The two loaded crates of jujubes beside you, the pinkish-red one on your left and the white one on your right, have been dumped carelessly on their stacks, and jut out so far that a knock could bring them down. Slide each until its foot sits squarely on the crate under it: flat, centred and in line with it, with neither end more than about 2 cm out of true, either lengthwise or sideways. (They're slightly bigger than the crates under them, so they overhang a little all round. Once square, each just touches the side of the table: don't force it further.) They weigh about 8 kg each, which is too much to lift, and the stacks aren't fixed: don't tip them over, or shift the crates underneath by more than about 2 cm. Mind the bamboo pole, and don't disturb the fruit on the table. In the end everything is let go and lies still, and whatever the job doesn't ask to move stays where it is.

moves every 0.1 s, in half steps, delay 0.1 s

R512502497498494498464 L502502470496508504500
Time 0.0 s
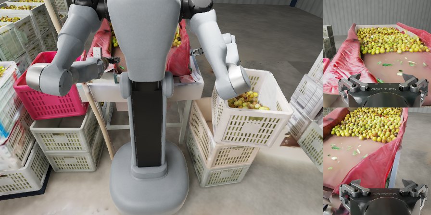C542 R560647549470557576593501536102e569608403 L425650537507530595600499493102e414589380

R525504492496488496464 L506504440493516508500
R535506488495486492473 L505508426491520509500e429398487
R535508488495486492491e566456506 L505510426491520509500e428400495
R535506488494486494500e568452508 L509512426491520511500
R537510486492486493500 L509514426489518509500
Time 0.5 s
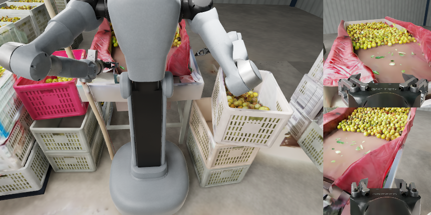C542 R566647547464560571589498546067e579603405 L426651522518536592598505479102e404571378

R535508488494486494500 L507516426489516509500
R535508490494486494500 L507520426489516509500
R537508488494486494500e547462515 L507524426488516507500
R537508490495486492500e547460515 L501524426487516509500
R535510486493486492500 L497522428487516509500e518448499
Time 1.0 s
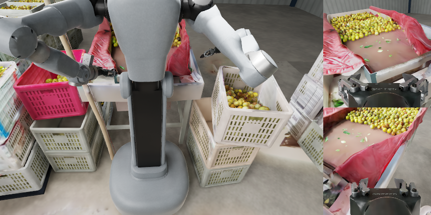C542 R573648544458565563582496558066e591595408 L429656503528545585593509464102e402553378

R535508488494486494500 L495522428487514509500e526454496
R537510490494488494500 L485518429487512509500
R537510490495488492500 L479518426487514509500
R535510490495486492500 L477518426487516509500e530464498
R535510490494486494500 L468516430487514509500e567484486
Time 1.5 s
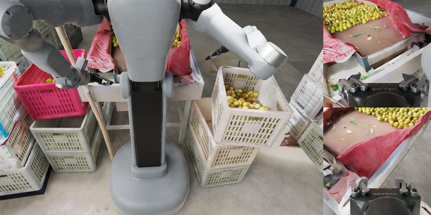C542 R581650542455570555573494568066e599589413 L427660485535556575586512451102e405541378

R537512490494486494500 L456510435489512511500
R537512490494486494500 L452508439489512511500
R535512492494486494500 L448508443489512513500
R535512492495488492500 L441506448489510515500
R535512492495488492500 L439504450489510515500
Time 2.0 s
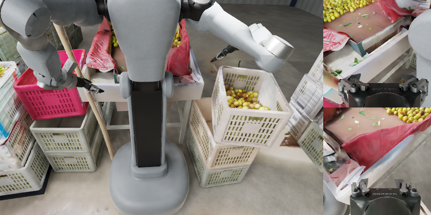C542 R588652540452575546563493577066e606584419 L417662470538567564578514440102e418538376

R535512490494486494500 L435502458491512515500
R535514492494486494500 L428502467491512515500
R535516492494486494500 L428502471491512515500e498514498
R533516492494486494500e528466532 L427500483491512517500e498524496
R535518492492486493500e530462532 L422500495491512517500
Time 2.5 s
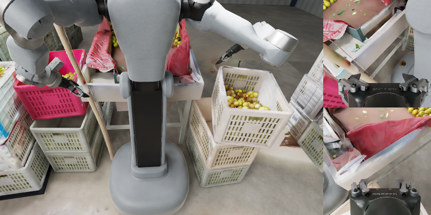C542 R596655538451579536552493585066e612581425 L400663461535577554569518430102e420540375

R533518492492486493500 L422498501491514517500
R532516494494486494500 L423498509493514516500e478544497
R533518492495486492500 L425500513491512515500e482560493
R533520492495486492500 L422498523493512518500
R533520492494486494500e522466535 L428498525489518513500
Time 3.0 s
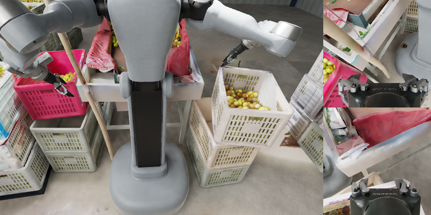C542 R603659537452584527540494591066e617575433 L382663462529585544558521421102e413548375

R533520492492486493500e523462540 L430498528488520507500e421550517
R533520492492488493500 L432498530488520505500e424564521
R532520494494486494500 L431498538488518507500
R535522492492484493500 L435500544486520507500
R532520494492486493500 L443502540486520505500e415538545
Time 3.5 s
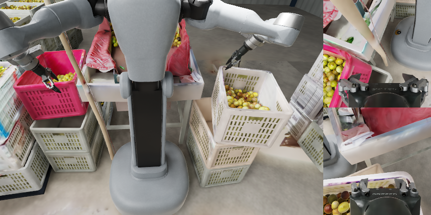C542 R610663535454587516528497596066e622569442 L365663470530591528542514410102e393557382

R532520494495488492500 L447506543484516507500e414538553
R535522490495486492500e514472539 L448510553481514509500
R531520492494486494500e511472541 L459508551482514507500
R518512495496492498500 L463512552482514507500
R508506497 L464516554480514507500
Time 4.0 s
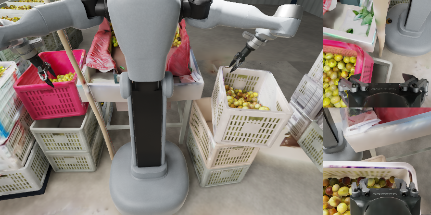C542 R617668534457590508516499599066e624564450 L354665481527596509528501404102e370561397

R502502496 L471516552482512507500
L480512529490506505500
L485510521492506503500
L486512523490506503500
L486510529490506503500
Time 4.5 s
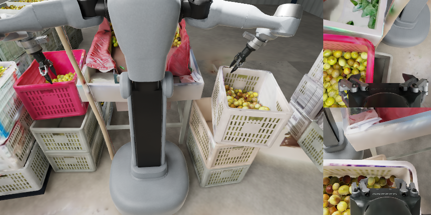C542 R618668534457590507515500599066e625564451 L348668491523597495519491402102e356561414

Re502486506 L489508519492504501500
Re502486506 L489506515494504502500
L493506514494504502500
L493504512
L495504510496502502500
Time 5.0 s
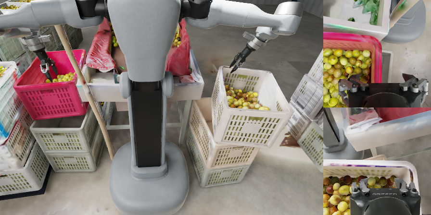C542 R618668534457590507515500599066e625563452 L346669496521597489515485402102e350561424

L495504508
L495504510496502502500
L494504506
L498502504
hold
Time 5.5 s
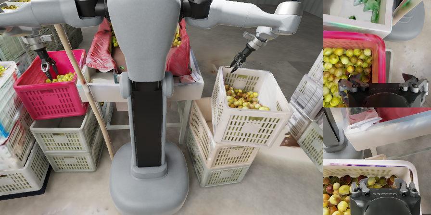C542 R618668534457590507515500599066e625562452 L345670498519597486514483403102e348561429

hold
hold
R488528499 L500498500498502500460
R476560500500502500500 L500500500498502500460
R479552491 L500502502500500500460
R481546489 L500500500500500500461
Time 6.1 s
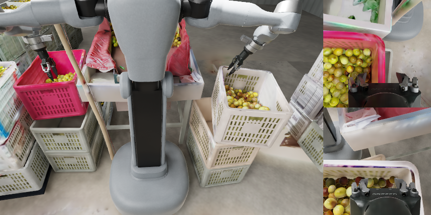C542 R615674535457590508516499599066e625562455 L345670498519597485514482403068e348560429

R480552497 L498496500500500500474
R474546494 L498494500500500500485
R478528493 L498492500
R480512497 L498492502
R484506497 L500492502
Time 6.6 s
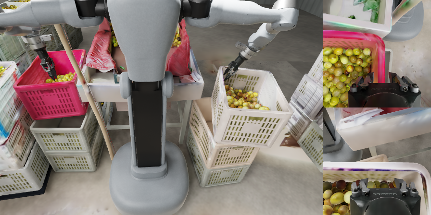C542 R611684534457590508516499599066e626561460 L345669498519597485514482403037e348560429

R484504499 L508526499
R480504497498498502500 L514560493
R482502495 L515564485
R474498494498496504500 L513564485
R468496494500494506500 L515570487e492512524
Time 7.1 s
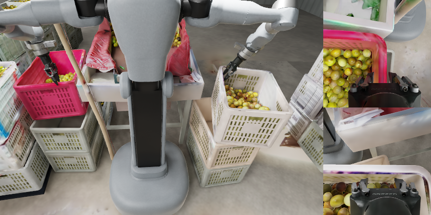C542 R609684534458590507517500599066e626561460 L347679498520597486514483402037e347560432

R468494494500494506500 L511550487e495514514
R466494494500494506500 L504522494
R466492494500494506500 L498508502
R466492496500492506500 L500508500
R466492496500492506500 L500508500
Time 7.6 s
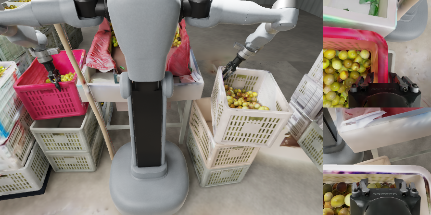C542 R608684534457590506515500599066e626561460 L349688496520597485514482403037e346562434

R464492498500492504500 L505506484496502500500
R462492498500490504500 L508506470494502498500
R462492498500490506500 L511506461492500497500e505508484
R464492498502490506500 L513504449490500497500e507508478
R464490498502490506500 L518504437486502497500
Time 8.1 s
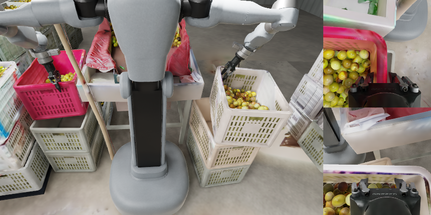C542 R606684533457590504511501599066e626561460 L349689495519597486514483402038e347562434

R464488498502492504500 L521506425482502495500
R464488498500492504500 L521504427482502495500
R464490498500492506500 L521502429482502495495
R466490500502490506500 L523504419480502495495e507500480
R464492500502490504500 L523504423482502493500e507502478
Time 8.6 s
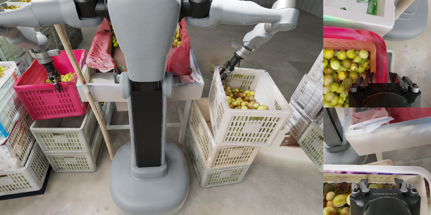C542 R603683532457590502507501600066e626561459 L349689494519597486514483402039e347562433

R464490500502490504500 L523500419482502493500e510500477
R462488500502492506500 L521498419482502495500e510498473
R464488498502492506500 L530498384476504492500e517500455
R466490500502492506500 L526502413482502493500
R464490500500490504500 L535502390477504490500e512498465
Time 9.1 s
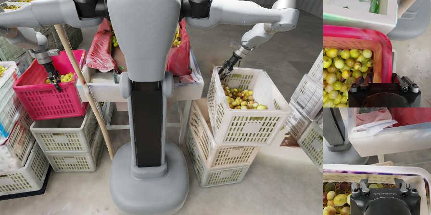C542 R601682531457590501504501600066e626561459 L349689494518597487514484402038e347563432

R462490498500490504500 L526504415482502495500
R462490500502490506500 L535504386478504493500e515500459
R464490500502492506500 L528506414484502493500
R466490498502492506500 L538504384479504491500e517502459
R464490498502492506500 L528506412482502493500
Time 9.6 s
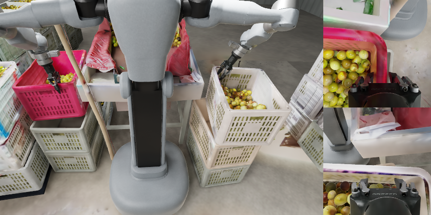C542 R599681530457590498500501600066e626561459 L349689492518597487513484402039e348563430

R464490498502490506500 L535506400478506493500e512502473
R464490498502490504500 L526504413482502495500e512506471
R462488498502490504500 L525502423480502493495
R460488495500492506500 L525500429482502493495
R462490498500492506500 L522504431484502493495
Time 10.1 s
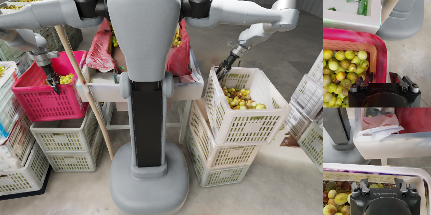C542 R597681529457590497495501600066e626561459 L351689487519597485512482402041e350563426

R464492498502492506500 L522504431484502495505
R462490496502490506500e500508498 L520500433484502495500
R462488496502490506500 L520498433484502495500
R462488496500492506500 L520498433484502495500
R464490496500492506500 L520502437486504495500
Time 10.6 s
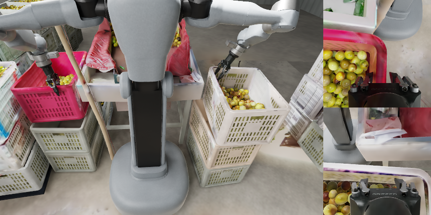C542 R595680528457590495492501600066e626562458 L351688485519597484512482402041e350563424

R464490496502492506500 L522504431484504493500e507498484
R466490496502492506500 L520504431484502495500
R464490494502492506500 L520504435484502495500
R466490494500492506500 L520502435484502495500
R464490494500492506500 L520502433484502495500
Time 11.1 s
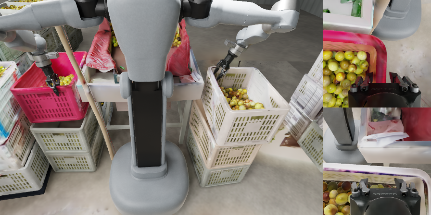C542 R593679528457590494489501599066e626562458 L351688484518597484510482402041e351563422

R464490494500490504500 L520502431484502495500
R464490494502490504500 L520498433484502493500
R464490494502492506500 L518494435486502493500
R466490494500492506500 L518498435486502495500
R466490494500492506500 L518502439486502495500
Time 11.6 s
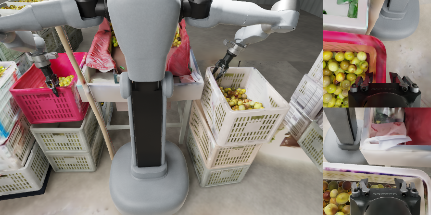C542 R591679527458590492485501599066e626562458 L352687481519597484510482402041e352563420

R466490494500492506500 L518504441486502495500
R466490492502492506500 L518506439486502495500
R466490492502492506500 L520506437486502495500
R466488492500492506500 L520504435484502495500
R466490492500492504500 L518500433484502495500
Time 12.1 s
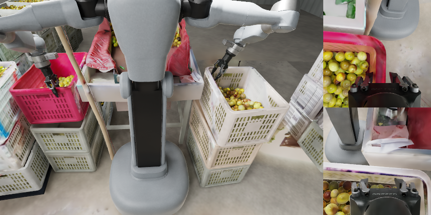C542 R589678526457590491482501598066e626562457 L352687480518597485509483402041e353563419

R466490492500492504500 L518498431484502495500
R466490492500492506500 L521500421482502495500e511498481
R466490492500492506500 L519502425484502495500
R466492492502492506500 L524498407480504495500e516500471
R466492492502492506500 L519500423482502495500e514502475
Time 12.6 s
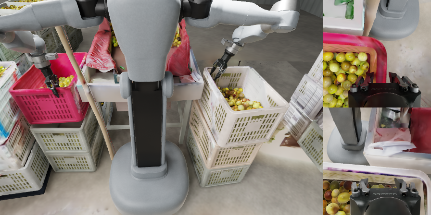C542 R588677525458590489479502598066e626562457 L352687479518597485508483402039e353562418

R467492490500492506500 L520500435484502495500
R467490490500492506500 L518500445486502495500
R470490492500492506500 L518502443486502495500
R470490492500492506500 L518502441486502495500
R472492492500494504500 L518504437486502495500
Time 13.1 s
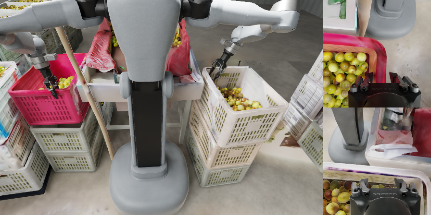C542 R586677524458590488476502597066e626562457 L353687476518597483508482402041e355563415

R474492494500496504500 L518506435486502495500
R480494499 L518504437486500495500
R484494501 L518500437486500495500
R484494501 L518500437484500495500
R488494503502500502500 L516500441484502495500
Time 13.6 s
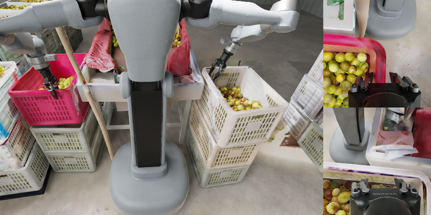C542 R586677523458590488475502597066e626562457 L353686475518597484507482402041e356563414

R492494505 L514498445484502495500
R492494505 L514498445484502495500
R490496503 L516502445486502495500
R490496503 L513504447486500497500
R490498503 L515508447486500497500
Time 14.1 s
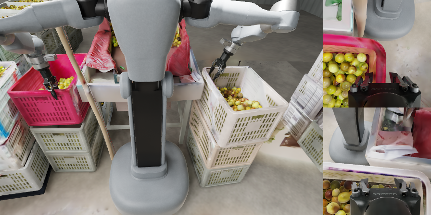C542 R586676524458590488476502597066e626562457 L353686474519597483507482402041e356563414

R500500500500500500500 L500500500500500500500
hold
L500500496
L500500494
L500500494
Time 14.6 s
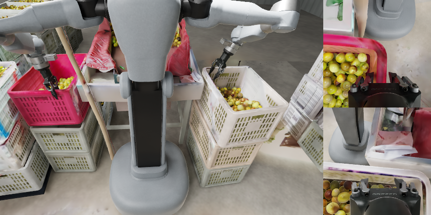C542 R586676524458590488476502597066e626562458 L353686475518597484507482402037e356563413

L500500494
L500500494
L500500494
L500500494
L500500494
L500500494
L500500494
R505512512500504500500 L500498494
R513524523502508500500 L500498494
R510532527502512498500 L500498494
R505536522500512496500 L500500494
R495528514500508498500 L500500494
R490516507500504498500 L500502494
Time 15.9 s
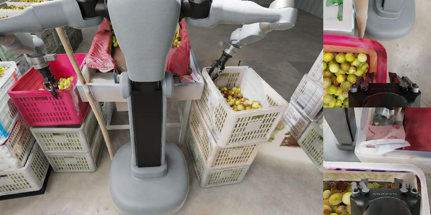C542 R585682530458590493483499599066e626561463 L353686475519597484507482402037e356563413

R484506501500502500500 L500502494
R476498502500498504500 L500502494
R476494502500498506500 L500500494
R470490504501498508500 L500500494
R468490502501498508500 L500498494
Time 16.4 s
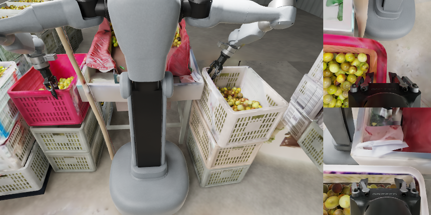C542 R584683531458590494484500599066e627560465 L353686475519597484507482402037e356563414

R466490502501496508500 L500500494
R464490502502496506500 L482500501500504500500
R462488502502494506500 L463500510504508502500
R460486499501492508500 L470502496500504502500
R462486500501492508500 L491504481496500500500
R464486502502494506500 L506504468
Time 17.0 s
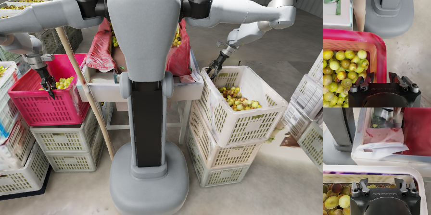C542 R582683530457590493482499598067e627560466 L350686474518597483504482402037e356563414

R464486502502494506500 L509504456492500499500
R464488502502492506500 L514502445488500497500
R464488502502492506500 L516502435484500497500
R466488502502494506500 L516502435484500497500
R464486500502494506500 L518500439486500495500
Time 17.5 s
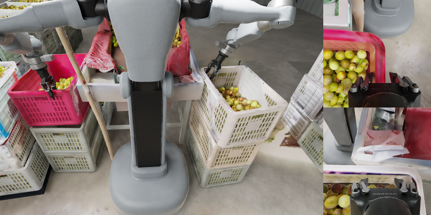C542 R580682530457590492480499598066e627560466 L350686473518597484504483402041e356563413

R466486500502494506500 L518500439486500495500
R466486500501494508500 L518496441486500497500
R476490498502496506500 L518500443486500497500
R486494495500496502500 L518502443488500497500
R511496489498500500500 L518504445488500495500e513502483
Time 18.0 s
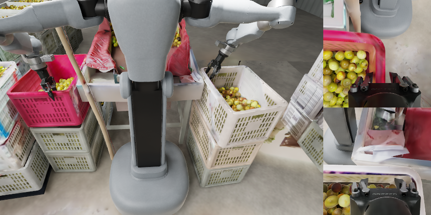C542 R580682530458590492479499598066e627561465 L351685471518597483504482402041e358562411

R533500482498504500500 L518504443488500495500
R543500461 L518506443486500495500
R544500445 L520506441486500497500
R525502452 L520504441486500497500
R517502447 L520504439486500495500
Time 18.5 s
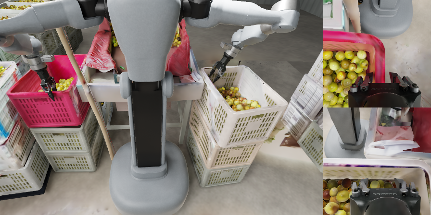C542 R587681522458590492480500598066e625562455 L351685470517597484504483402041e359563410

R518502437 L520506439486500495500
R521504425 L520506439486500495500
R519500425e473510418 L520506437486500495500
R517498425e469510418 L520506437486500495500
R512498433 L518500437486500495500
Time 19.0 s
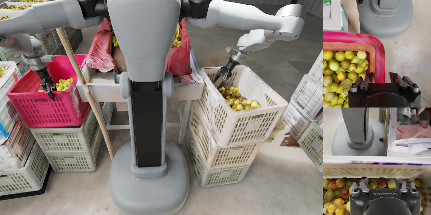C542 R591682506458590491480500598066e621563439 L352685470517597484504483401041e359563409

R512500431 L518498435486500495500
R513502425 L516500437486500495500
R511502429e460506433 L514500445486500497500
R506500434e458510435 L513500449486500497500
R500500438 L514502445488500497500
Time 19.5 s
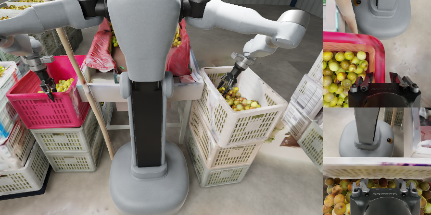C542 R594682488458590491480500598066e613563422 L353685467518597483504482402041e361562407

R495502456 L514504443488500497500
R490502475 L516506441488498497500
R489502489 L516506441486500497500
R491502491e489510487 L516502439486500495500
R484500499500500500500e491512489 L514498437486500495500e513498483
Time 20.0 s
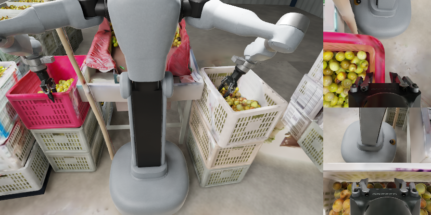C542 R592682481458590492480500598066e608564415 L353685467517597484504483402041e362562406

R475496510504500504500 L514498437486498495500e515498483
R471494512504498506500 L514500441486498497500
R461490514505498510500 L511500449488500497500
R461492512503500508500 L513502447488500497500
R461492510503500508500 L514504445488500497500
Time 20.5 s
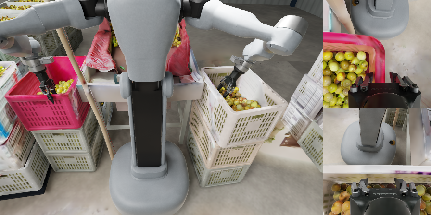C542 R590682482458590492480499598067e607565414 L354684464518597483504482402041e363562404

R459490509503500508500 L514506445488500497500
R459490507503502508500 L514502443488500497500
R457490507503502508500 L512498441486500497500
R460490505501502508500 L512494439486498495500
R460490505501502508500 L512494431484498495500e515492483
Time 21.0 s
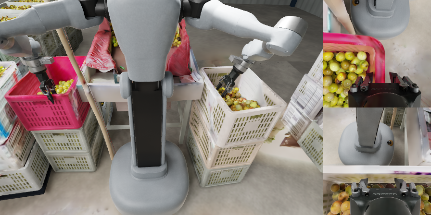C542 R588681483457590494483498598067e606565413 L354684463518597484504483402040e364562403

R460490503501502508500 L512496433486500497500e517496481
R458492503501502510500 L513494427484500499500e520496477
R458492501501502510500 L512496433484500497500
R458492501501502508500 L510502443486500497500
R456490501501504508500 L507502446488500497500
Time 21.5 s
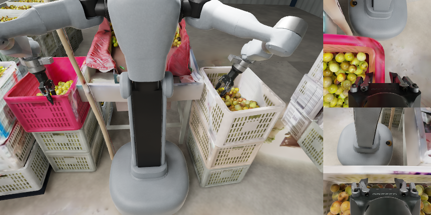C542 R587681483457590495485498599067e605565412 L355683460518597483504482402041e366562401

R458490499501502508500 L508500444488498499500
R462492498499500508500 L508498442488498499500
R466494498499500508500 L508500440488500497500
R468492496499500508500e494506496 L508502442488500497500
R474494494499500508500e494506496 L506504444488498499500
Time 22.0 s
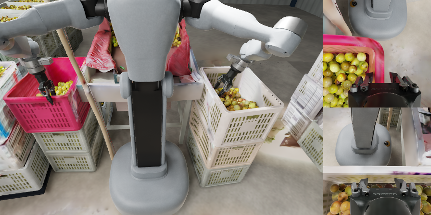C542 R585680484457590496487498599067e604565411 L355683459518597483503482402041e367561400

R478496495500500506500 L506504444486498499500
R480498493 L506500444486498499500
R482500493 L506500444486500497500
R487500491498500504500 L506502444486500497500
R491500489 L506504444486498499500
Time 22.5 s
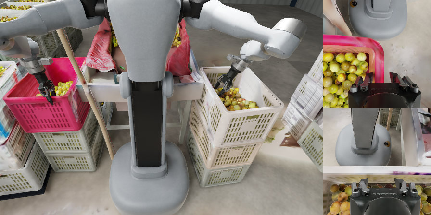C542 R585680484457590497487497599066e604566411 L355683459518597484503483402041e367561399

R495500490 L506506444486498499500
R493500490 L506506444486498499500
R493500490 L505504446486500499500
R493502490 L505502446486500499500
R493502490 L505500446486498497500
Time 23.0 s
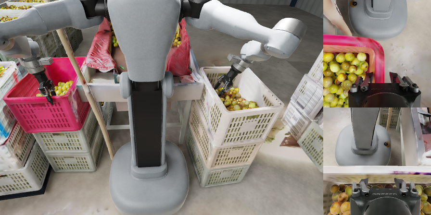C542 R585680484456590497487497599066e604566411 L355683459518597484504483402041e368561399

R500500500500500500500 L500500500500500500500
hold
L500500498
L500500494
L500500494
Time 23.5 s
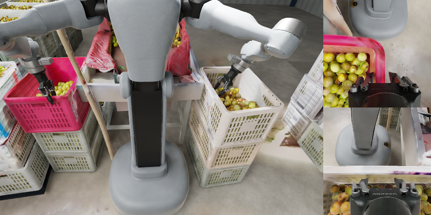C542 R585680484456590497487497599066e604566410 L355683459518597484504483402038e368561399

L500500494
L500500494
L500500494
L500500494
L500500494
L500500494
L500500494
R519460487 L494456504500500500523
R536418474 L489414511502500500523
R554400473 L473394518504500502517
R557398480 L466394524504500502505
R559398486 L453398517
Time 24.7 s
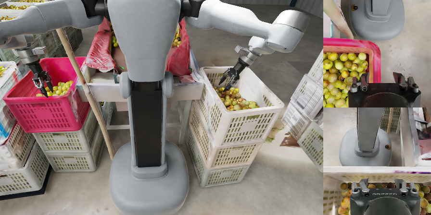C542 R591664480455589497487497599066e600558406 L353667460519597483504482402060e370558396

R561396488 L449400513
R543440493 L463440508e498466504
R524482498e494496496 L482480507
R508500499e496508496 L497498508
R506500500 L497498508
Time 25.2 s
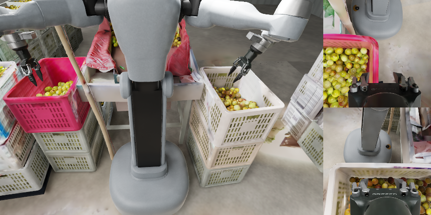C542 R599649478456590496487497599066e597550404 L346652461518597484504482402060e371552396

R506500498 L497498508
R506500498 L499500508
R506500500 L500500506
hold
hold
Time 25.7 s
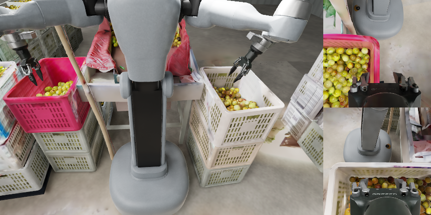C542 R599649478456590497487497599066e597551404 L346652461518597484504483401060e370552396

hold
hold
hold
hold
hold
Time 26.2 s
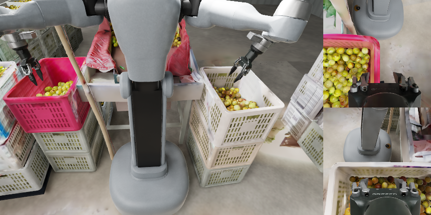C542 R600649478456590497487497599066e597551404 L346652462518597484504483401060e370552396

hold
hold
hold
hold
hold
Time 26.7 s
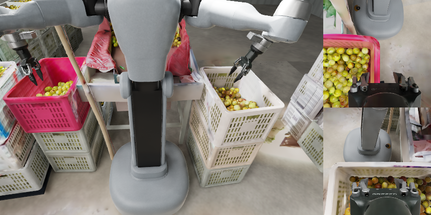C542 R600649478456590497487497599066e597551404 L346652462518597484504483401060e370552396

hold
hold
hold
hold
hold
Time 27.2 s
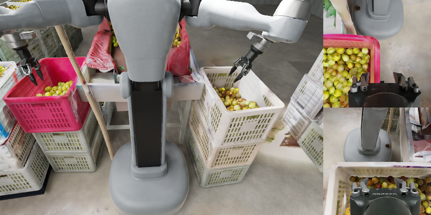C542 R600649478456590497487497599066e597551404 L346652462518597484504483401061e370552396

done
